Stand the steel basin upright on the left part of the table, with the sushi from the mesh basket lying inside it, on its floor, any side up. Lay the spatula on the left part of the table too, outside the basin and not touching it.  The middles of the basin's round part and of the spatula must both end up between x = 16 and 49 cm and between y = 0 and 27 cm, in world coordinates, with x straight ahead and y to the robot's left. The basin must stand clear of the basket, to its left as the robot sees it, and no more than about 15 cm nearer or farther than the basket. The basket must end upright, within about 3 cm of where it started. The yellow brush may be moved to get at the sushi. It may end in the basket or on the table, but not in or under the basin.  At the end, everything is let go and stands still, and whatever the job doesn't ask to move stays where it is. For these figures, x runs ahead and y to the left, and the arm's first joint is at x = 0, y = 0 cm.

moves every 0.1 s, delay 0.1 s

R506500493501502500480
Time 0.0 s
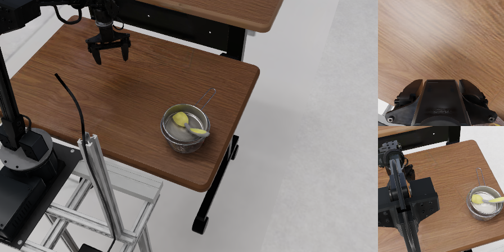C553 R451663426502600494402501480052

R514500483502505499480
R524498472504508499489
R532499460504511499500
R538498452505515499500
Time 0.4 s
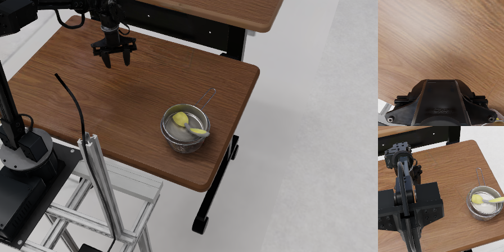C553 R457662420503600497401503485032

R543497446507517499500
R542498445506517498500
R541499447506517498500
R532504455504512499500
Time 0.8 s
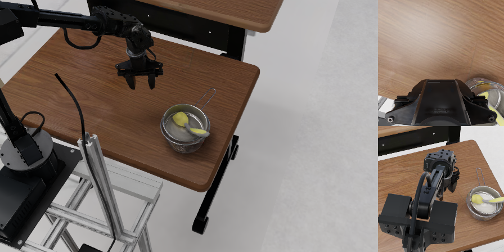C553 R473661401505600505400505504032

R526509461502509500500
R518511471501505501500
R513511478500503501500
R506507487
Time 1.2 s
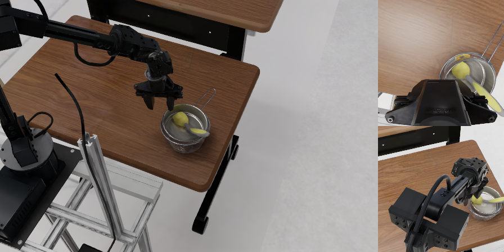C553 R483663389506599508401505513032

R503503494
R501501498
R501501498
R501501498
R501500498
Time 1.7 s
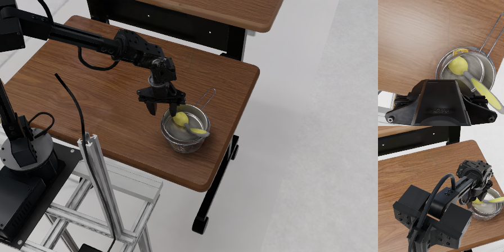C553 R483664387506600507401505514032

R501501498
hold
hold
hold
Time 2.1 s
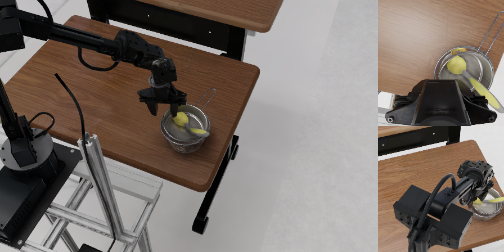C553 R484664387507599508401506514032

hold
R498506499499501501500
R497512499499501502500
R497515499
R497514498
R497511499
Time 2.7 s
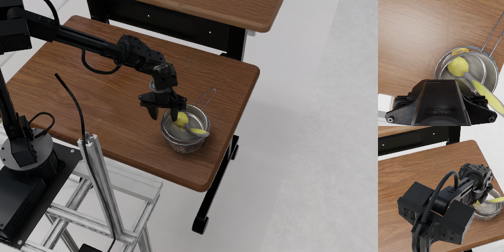C553 R484667386506600507401505514032

R497510499
R498506499
R498502500
R499500500
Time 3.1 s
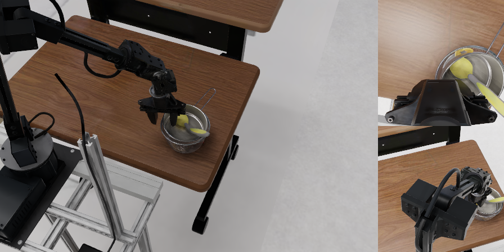C553 R483671386505600507401504515032

hold
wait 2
R499500500500500501468
R499500500500500501468
R500500500500500500482
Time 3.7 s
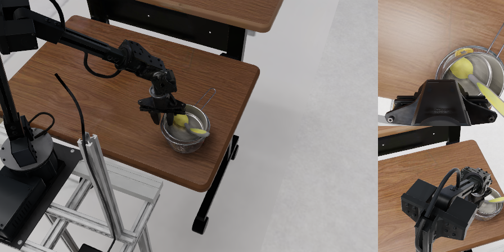C553 R483671386505600507401504515012

R500500500500500500495
R499500500500500500495
R500500500500500500495
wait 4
R501493500
R503486501
R504475501
R504467500499501498495
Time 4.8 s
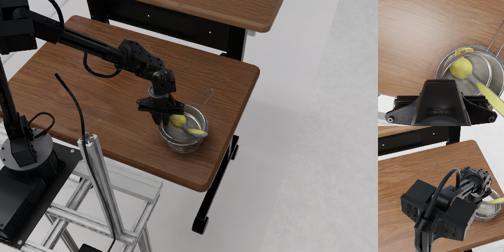C553 R482670386502600506401501515006

R499459508499501495495
R490458516500500495495
R472478529499499495495
R460499541498498494495
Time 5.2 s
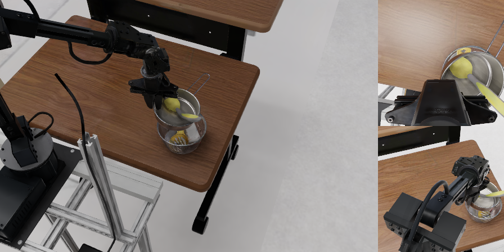C553 R478657389503600506402502519006

R450510546497496495495
R448514546497495496495
R449513546498495495495
R448514546499495495495
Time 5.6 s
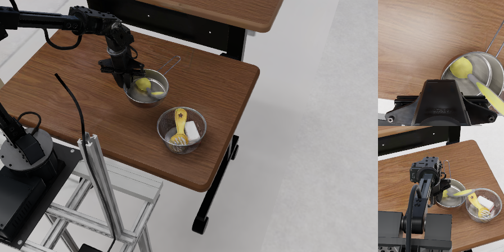C553 R459661406508600502402508520006

R449514545499495495495
R448516544497495496495
R450517543497495497495
R453516544499495496495
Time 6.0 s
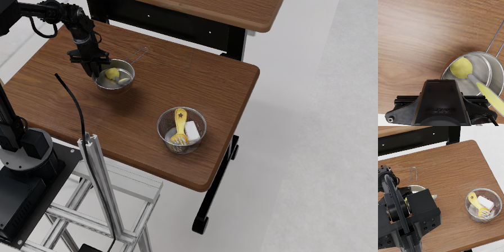C553 R439668422512599498403512519006

R463520535500496497495
R471525528501496498495
R483524518
R489523514
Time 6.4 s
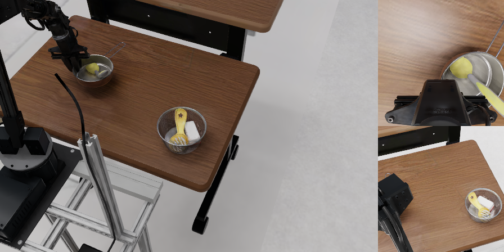C553 R425676432515599496402515515006

R496516509
R498511506
R500504505
R499503504
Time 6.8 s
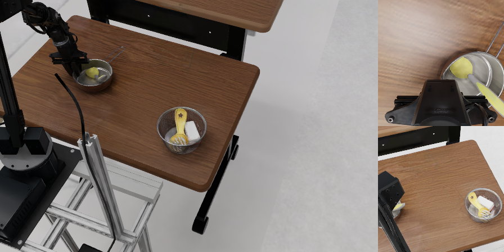C553 R424682435515599497402516515006

R499502503
R500502504
R500502503
R499502503
R499502502
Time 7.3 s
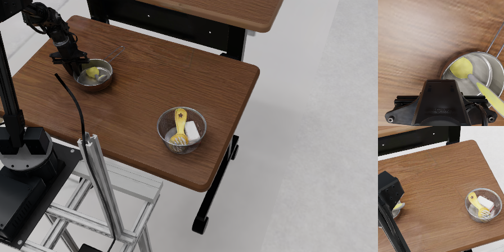C553 R424682435516599497402516515006

hold
hold
hold
hold
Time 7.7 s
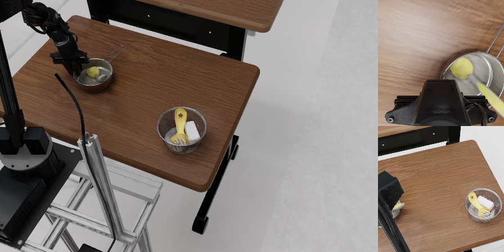C553 R424683436516599498403516516006

R500500500500500500531
R500500500500500500531
R500499500500500500522
R500497501
R500497501
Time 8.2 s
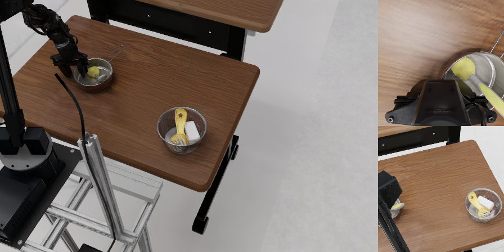C553 R424684435516599497403516515035

R500498501
R501498500
R500491500
R500483500
R501470500500499501500
R501461501499498501500
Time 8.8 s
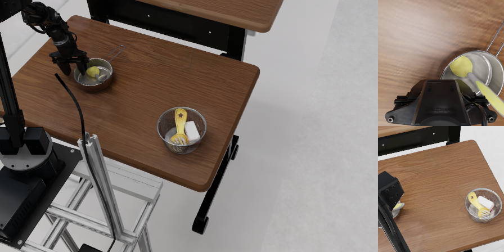C553 R424681435517599497402517514035

R510467498494490501500
R518475493489480501500
R523489490486479502500
R526497489485479502500
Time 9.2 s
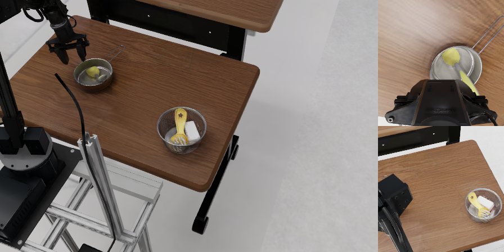C553 R427669433517598490402516488035

R528501489484478501500
R526503488484478501500
R524504489486481500500
R521502490487483501500
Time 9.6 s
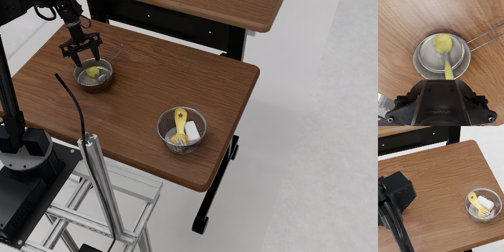C553 R436669429520595477411508455035

R517502492490487501500
R513501494493491500500
R508500496495495499500
R504500497
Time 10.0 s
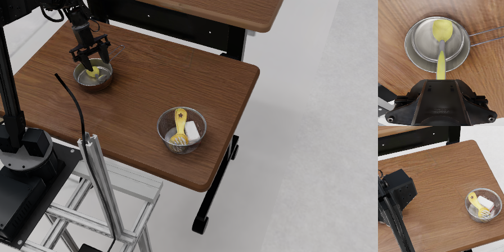C553 R442669427524593471421501439035

R503500499
R502499499
R502500498
R502500498
hold
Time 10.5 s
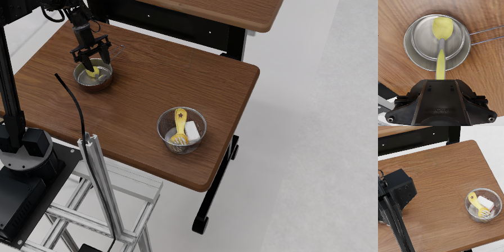C553 R442669426525592469421501438035

hold
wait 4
R501505498500501500500
R503511495501503500500
R504516493501504500500
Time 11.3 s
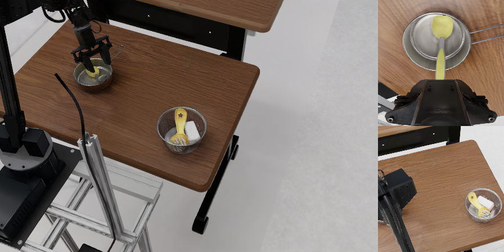C553 R443670426525592468421500439035

R503517492501503500500
R501517491500503500500
R501515492501503500500
R501509494
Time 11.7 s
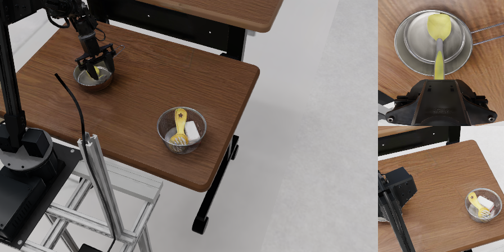C553 R445675424524592469419501442035

R500504496
R499502498
R499502499
R499502498
R499502498
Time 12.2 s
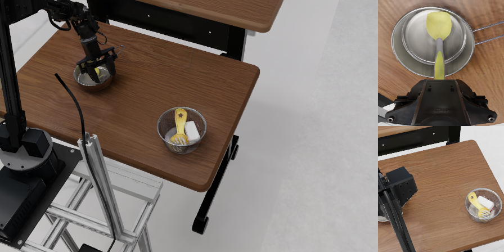C553 R445676423524592469418501442035

R499502499
hold
hold
R499501500500500500472
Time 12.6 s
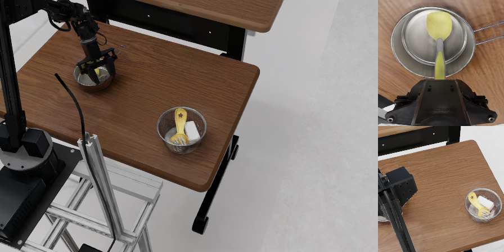C553 R445677423523592469418502443035

R499500500500500500472
R500500499499500500484
R500500500500500500491
R500500500500500500492
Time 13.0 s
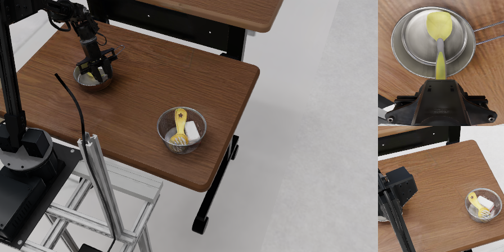C553 R445677423523592469418502443016

R500500500500500500491
hold
hold
hold
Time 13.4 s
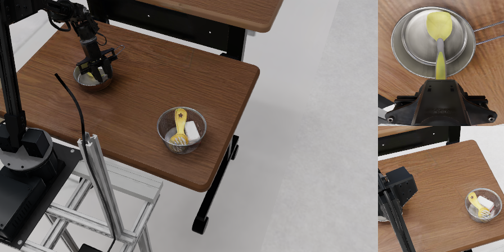C553 R445677423523592469418502443016

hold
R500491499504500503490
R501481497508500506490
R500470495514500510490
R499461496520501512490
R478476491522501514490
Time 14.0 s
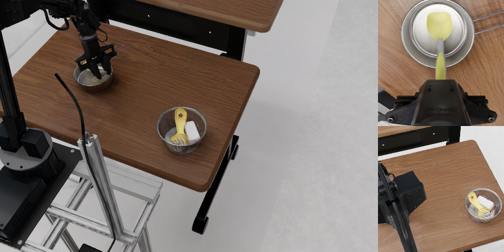C553 R445672421517596476419500442016

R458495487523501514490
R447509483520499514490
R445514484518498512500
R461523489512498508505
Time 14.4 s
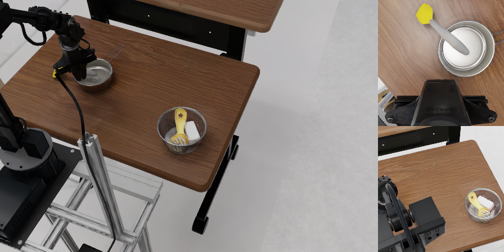C553 R429669416495599510417502445002

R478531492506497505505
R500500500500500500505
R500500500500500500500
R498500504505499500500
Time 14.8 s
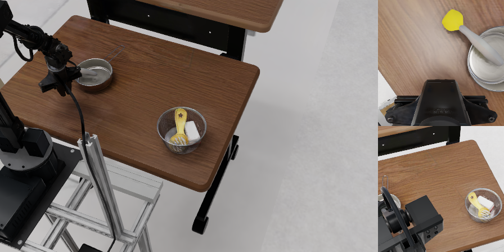C553 R421676413489598517417500444003

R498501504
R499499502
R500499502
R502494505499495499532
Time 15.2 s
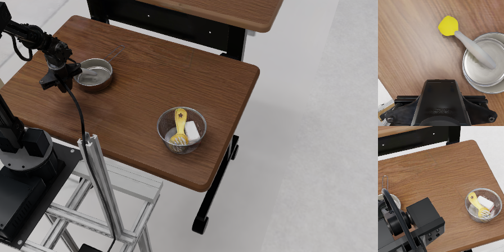C553 R422675415490597521418503444003

R503489509498489498532
R505484515496482496519
R509479522496477494500
R512484527496474494500
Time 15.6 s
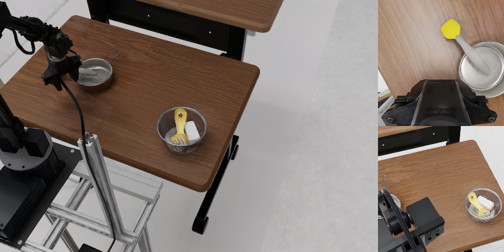C553 R423673416490598516425503434035

R513491530495473494500
R512496528494476494500
R511499526495478495500
R508500521496483497500
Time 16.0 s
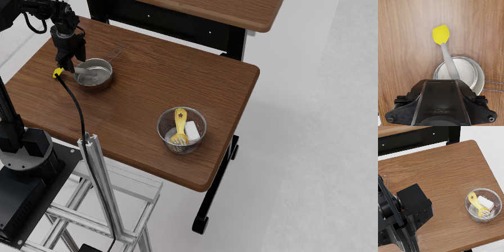C553 R428668426495600506455503411035

R506500516497488497500
R503500508498493498500
R500499504
R500498502
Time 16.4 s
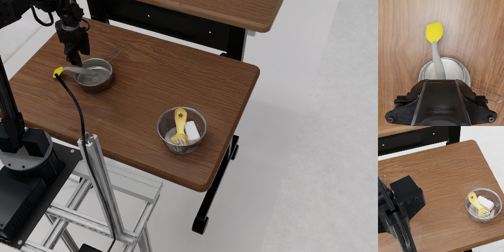C553 R431669432498600501471501404035

R500497502
R500498501
R500498502
R500498501
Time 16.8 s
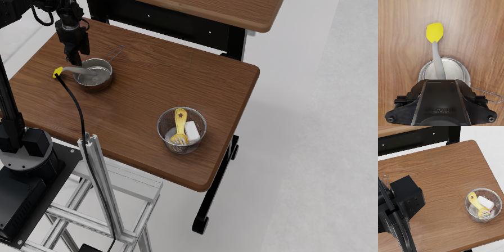C553 R431669432498600501472500404035

hold
hold
hold
R500507501500496500500
R500515502500492500500
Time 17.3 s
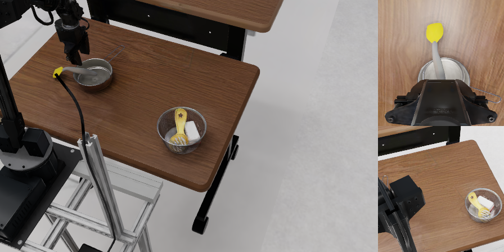C553 R431669432498600500474500404035

R500524502500490501500
R500529502501488501500
R499526500500492501500
R499521498
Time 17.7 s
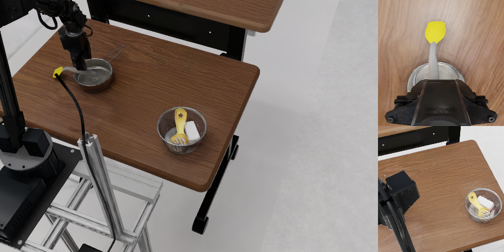C553 R432676435499600502490501401035

R499517497
R499514497
R499511496
R499509495
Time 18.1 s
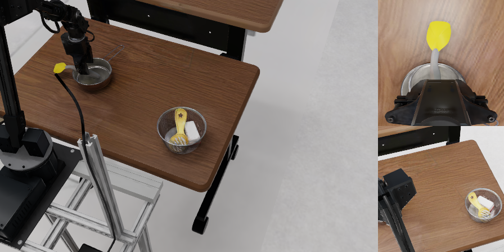C553 R432681435499600502491502400035

R499504497
R499502498
hold
R500501499500500500471
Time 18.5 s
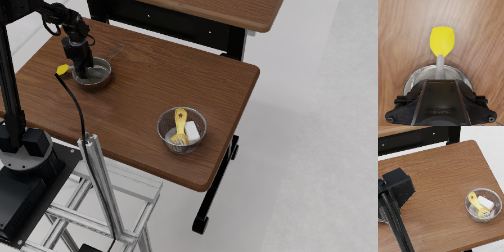C553 R432682435499600501491501400035

R500501500501500500471
R500500499500500500484
R500500499500500500491
R500500500500500500491
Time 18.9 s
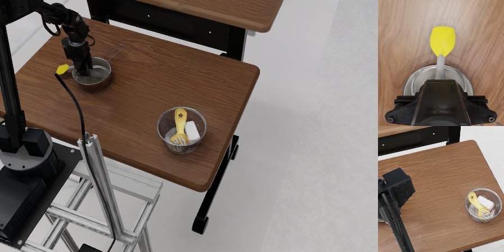C553 R432682435499600501491501400016

R500500500500500500491
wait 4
R500493500
R500485500
R498478498
R496470498501500501490
R484479487502501503490
R473491476502501504490
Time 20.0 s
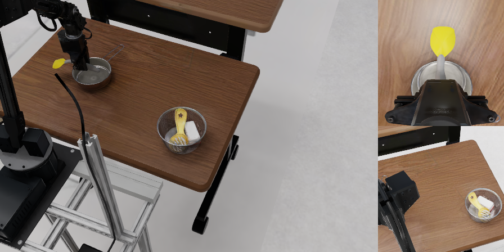C553 R431676433499600501491501400016

R467499470501500505490
R467501472502501505490
R477510479501501504490
R485518486
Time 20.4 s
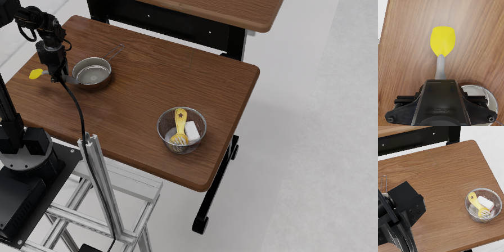C553 R419675421492600502492501400016

R493521494499500501490
R497522497
R499518499
R499513499
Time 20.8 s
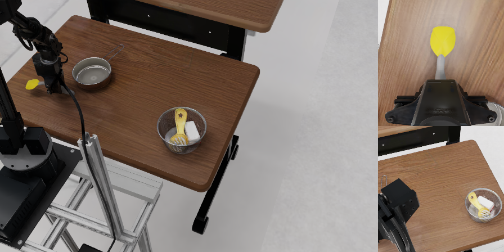C553 R416682419490599503492502400016

R500509500
R500507498
R500506498
R500505498
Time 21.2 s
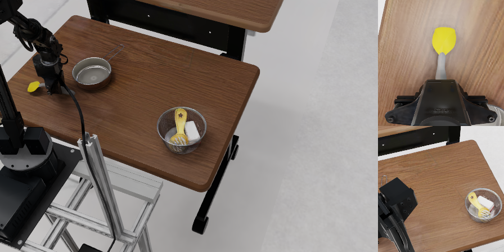C553 R416683420490599505492504400016

R500505498
R500505498
R500505498
R500506497
R500505498498500501520
R500505498498500500520
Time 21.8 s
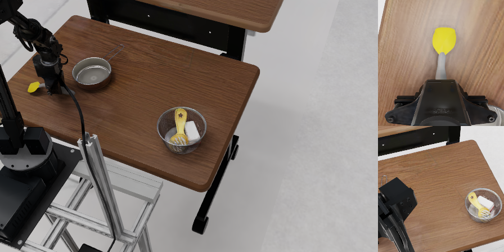C553 R416684420490599504492503400018

R500504497498501500514
hold
R500499502
R500499502
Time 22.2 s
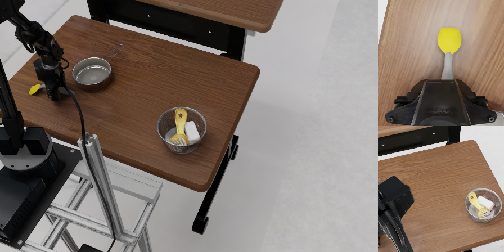C553 R415686418490599501493500400034

hold
R500490502
R500481502501500500500
R502466502
R503454503502501499500
R520456498503510498500
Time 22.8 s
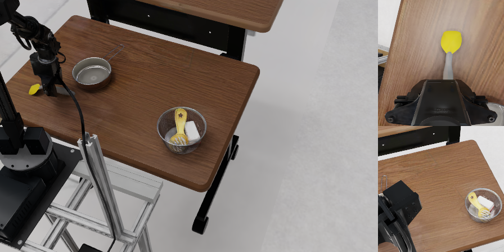C553 R415680417488599499491498400034

R535460493503519498500
R553477483500529498500
R561491478499534498500
R565497475497536498500
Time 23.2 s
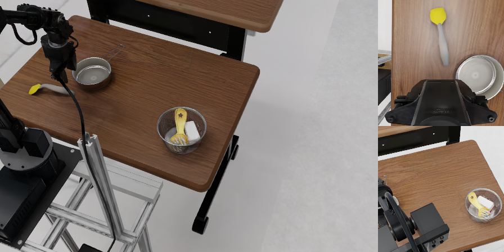C553 R429665415491599506464503407034

R564499471496536499500
R563499470497536499500
R565499470497537499500
R565499472496537499500
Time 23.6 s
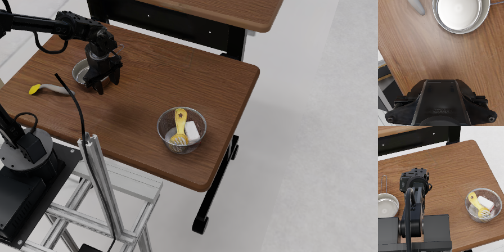C553 R453665404496600506424501434034

R564499473497535499500
R561501473497533499500
R556501474497531500500
R546507479498523500500
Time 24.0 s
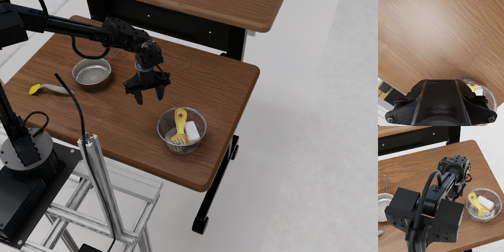C553 R478665395500600504403501477034

R538513483499515499500
R525516488499508500500
R517516492499503500500
R510509496
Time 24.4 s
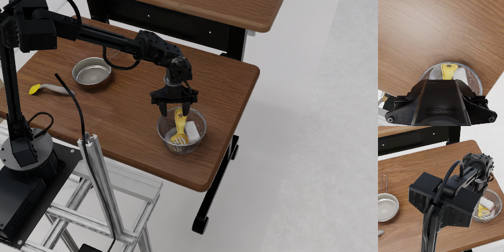C553 R490669390499600503400499496034

R505503498
R504499500
R504498500
R503499499
R504499500
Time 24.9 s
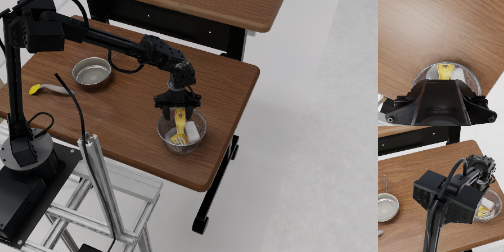C553 R491671389499600502400499497034

R502499499
hold
hold
hold
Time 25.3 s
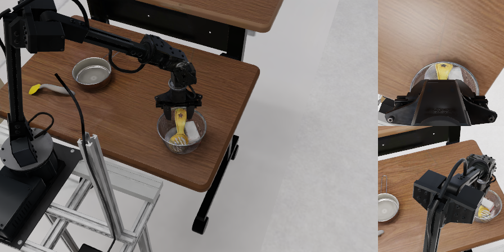C553 R491671389500600502400500497034

hold
R499508500
R497516501
R496520500
R496521500499501502500
R495518499
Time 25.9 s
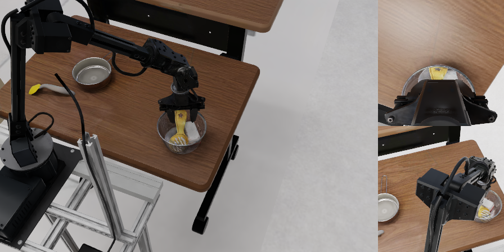C553 R494675390503600503400503497034

R494516499
R495509500
R495505499
R496503500
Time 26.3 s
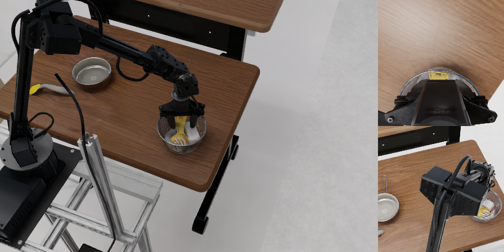C553 R493679389502600503400502498034

R496503500
R496502500
R496503499
R497502499
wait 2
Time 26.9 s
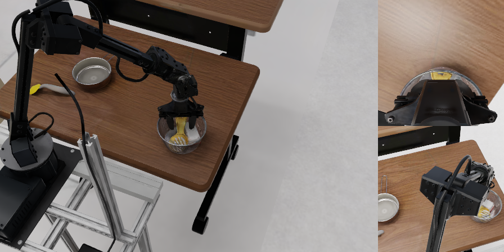C553 R493680389501600502400501498034

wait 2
R500500500500500500476
R499500501500499500476
R500500500500500500487
R500500500500500500487
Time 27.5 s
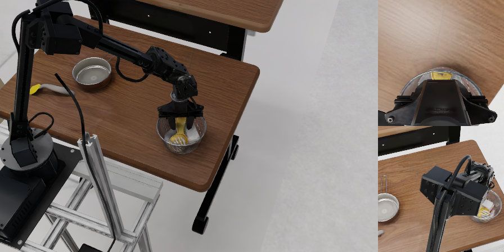C553 R492680389501600502400501498025

R499500500500500500487
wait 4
R502493501
R504487502
R506478502501500499490
R505472502
R508457503
R506448504
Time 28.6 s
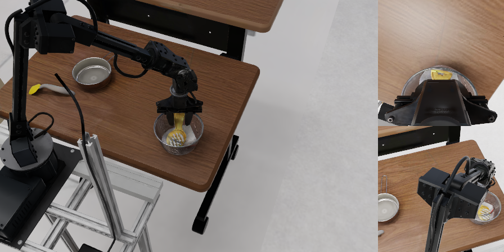C553 R492674389498600501400498498025

R495449505497500497490
R486454506493500496490
R468474507488499498490
R456493509484498498490
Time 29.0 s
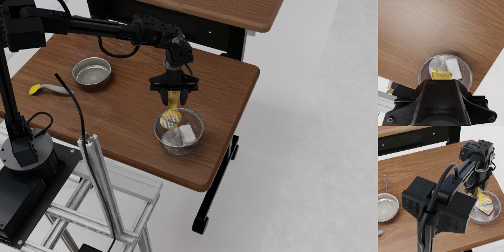C553 R488657390501600494400501501025

R449507508482497500490
R449514507482497501490
R464527506488497501490
R478539504493496501490
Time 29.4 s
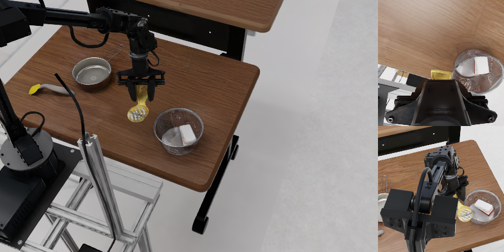C553 R470661392502596471400502500025

R491543502496497500490
R496543500497499502490
R498534500
R499528499
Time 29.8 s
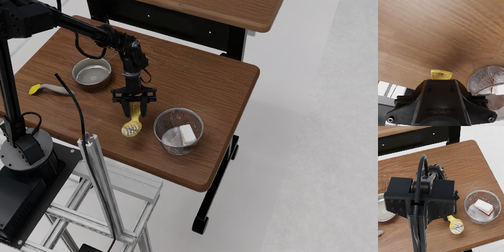C553 R466677393502594467400502499025

R499518500
R499513500
R500506501
R500502500
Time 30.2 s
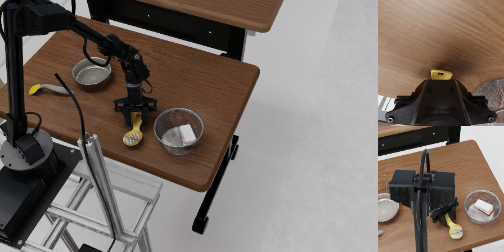C553 R466684393501594466400501499025

hold
hold
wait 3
R500500501500499500514
R500500501500499500512
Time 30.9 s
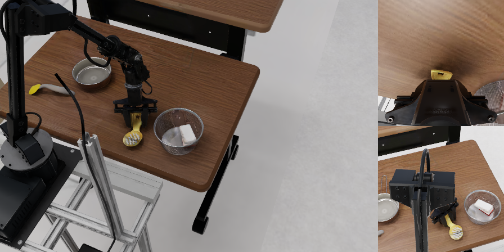C553 R466684393501594466400501499026

R500500501501500500508
hold
hold
hold
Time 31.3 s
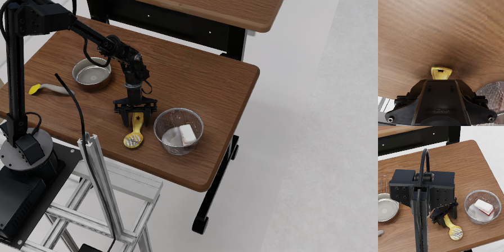C553 R466684393502594466400501498035

R500490500
R500481500
R501466500
R502452500501500500500
R520454497511494495500
R538460494519488490500
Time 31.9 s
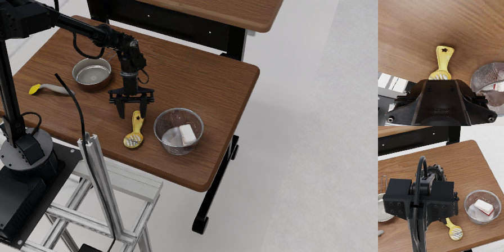C553 R465674391501593463400499496035

R552476486523486487500
R559491483526484486500
R550504481520489489500
R541512481514494492500
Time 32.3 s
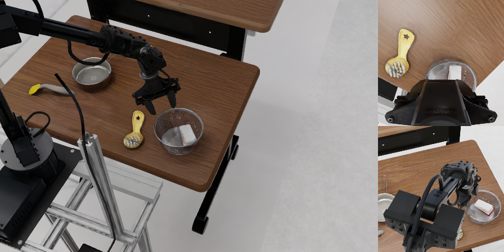C553 R486664388523597501407522470035

R525517488507498496500
R517517492503501498500
R509509497
R505502499
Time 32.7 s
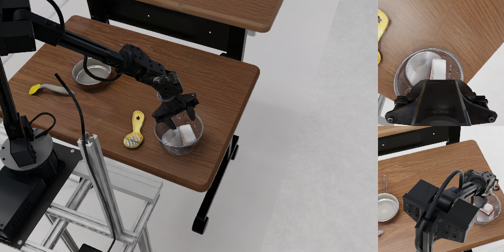C553 R494671384527596511410529468035

R504498500
R504498500
R504497500
R504497500
R503498500
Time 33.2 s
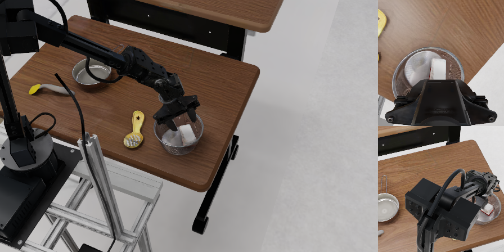C553 R495671384527596511410529468035

hold
hold
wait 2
R499508500
R498515500
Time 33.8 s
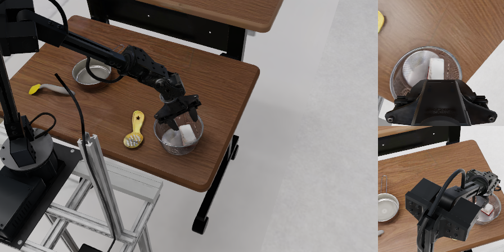C553 R496671384529595512410531469035

R496524500499500502500
R494528500499499503500
R493527499499499503500
R493523499
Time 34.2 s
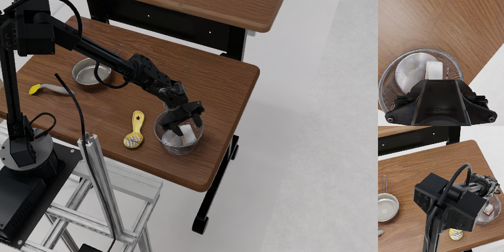C553 R497678384530594512411533469035

R494518500
R495514499
R495509499
R495505499
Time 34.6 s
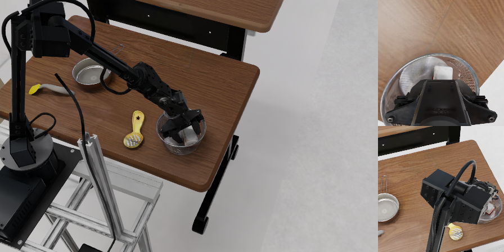C553 R497683384530595512411532469035

R495503500
R495503500
R495503499
R495503499
R497502500
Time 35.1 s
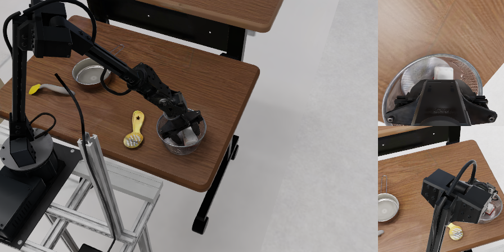C553 R497684384529595512410531469035

R498501500
hold
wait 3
R500500500500500500474
R500501500500500500474
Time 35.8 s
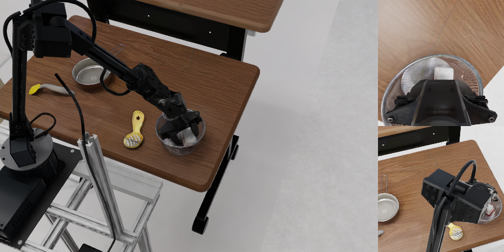C553 R496684384529595512410531469035

R500500500500500500480
R500500500500500500480
R500500500500500500480
hold
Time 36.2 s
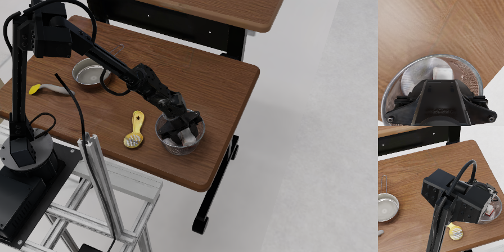C553 R496684384529595512410531469031

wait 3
R502493500
R503486501
R506478501
R508472501
R508460501501501497490
R507450500501500496490
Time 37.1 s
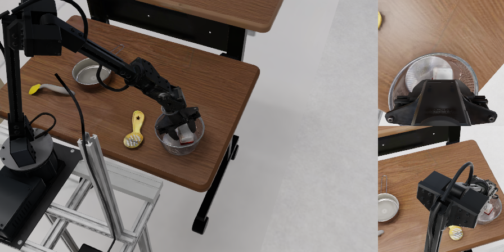C553 R495680384524596512409527469031

R494451509500500497490
R483456517500501497490
R468477530
R456495541499498499490
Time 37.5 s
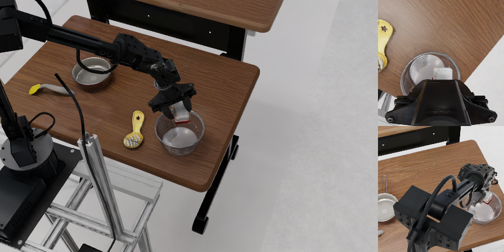C553 R492664386526596512408528472031

R448506544498497501490
R447506545499496500490
R448505545500496499490
R449506544499496500490
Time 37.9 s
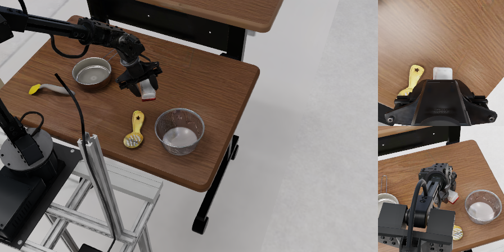C553 R471664405525596510407527473031

R448507544499495500490
R447507545499496500490
R450509541498496501490
R454507541500496500490
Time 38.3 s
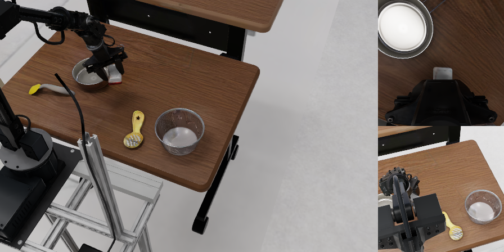C553 R450668421523597510407525472031

R463511533
R471516527
R482516519
R488515514
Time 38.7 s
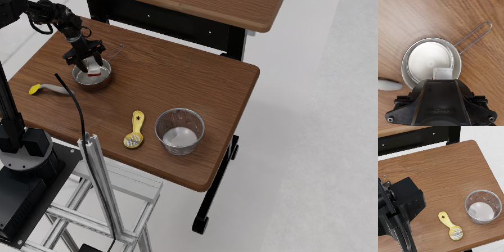C553 R436674431522597509408524470031

R495507510
R499500507
R501496506503500499490
R501496506503500499490
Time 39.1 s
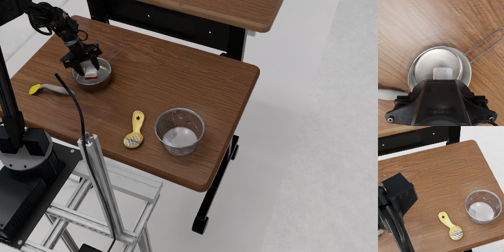C553 R434678433522597507408523469031

R501496506503500499490
R501497505
R500497505
R500498503
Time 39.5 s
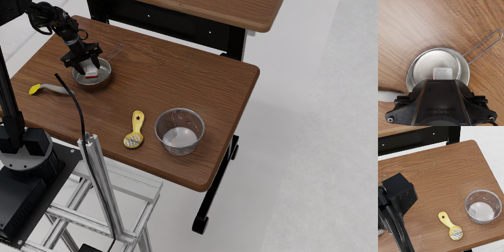C553 R434677434523597508408524469031

hold
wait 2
R500506499
R500513497
R500517496499500501490
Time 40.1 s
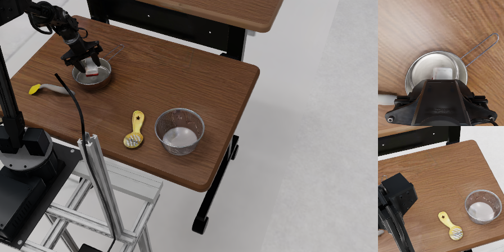C553 R434677435523597512408526470031

R499520494497500501490
R500517494
R501514494
R500509494
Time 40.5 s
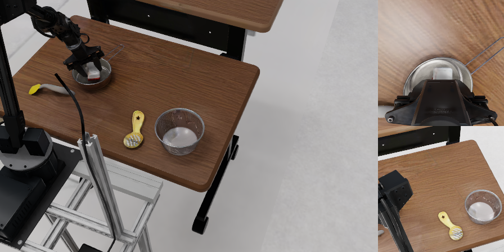C553 R434682436523597512408526470031

R500505494
R500503495
R500503495
R501503495
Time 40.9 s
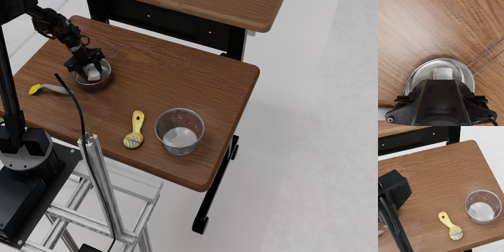C553 R434684436523597512408525470031

R500502496
R500501497
hold
hold
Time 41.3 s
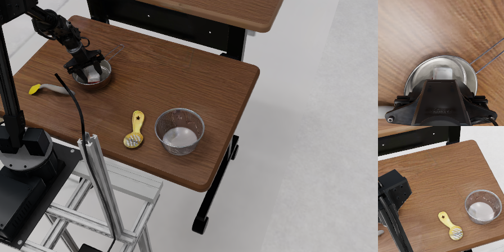C553 R434684435523597511408525470031

hold
R500500500500500500514
R500500500500500500514
R500500500500500500510
hold
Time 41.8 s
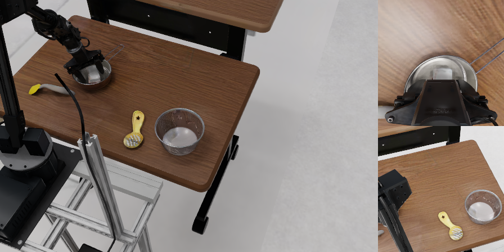C553 R434684435523597511408525470042

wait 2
R500490500
R499480500
R496466501
R494453502
R482458498
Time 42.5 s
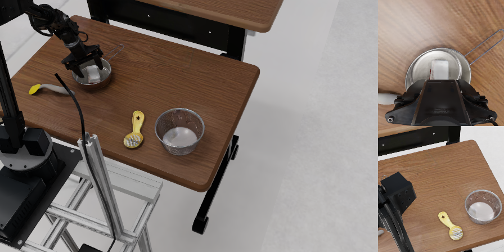C553 R434677433524597508408525469043

R472465496503500501500
R472476495
R477483496
R488491497
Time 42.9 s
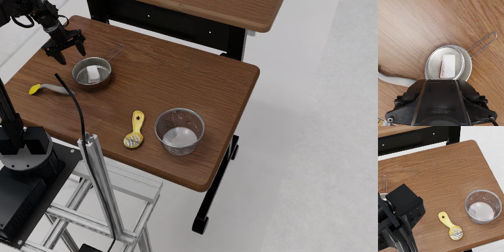C553 R426665431524597510409526469043

R495495500
R498497500
R498497500
R498497500
R498497501
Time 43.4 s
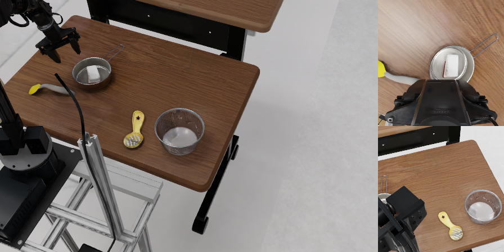C553 R424664431523597511409526468043

R499498500
hold
hold
hold
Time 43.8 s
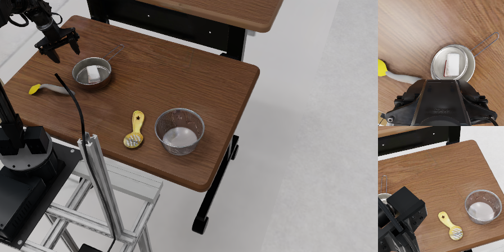C553 R424663431523597510408525469043

hold
hold
hold
hold
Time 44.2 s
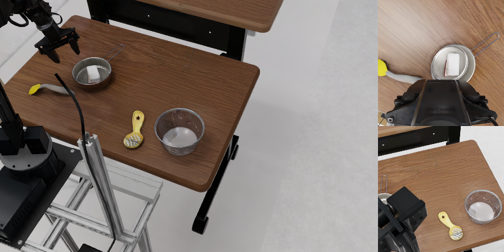C553 R424663431523597510408525469043

hold
hold
hold
hold
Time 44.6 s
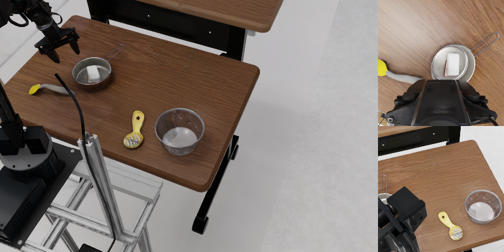C553 R424663431523597510408525469043

hold
hold
hold
hold
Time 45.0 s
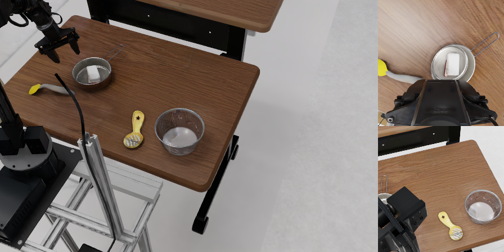C553 R424663431523597510408525469043

done
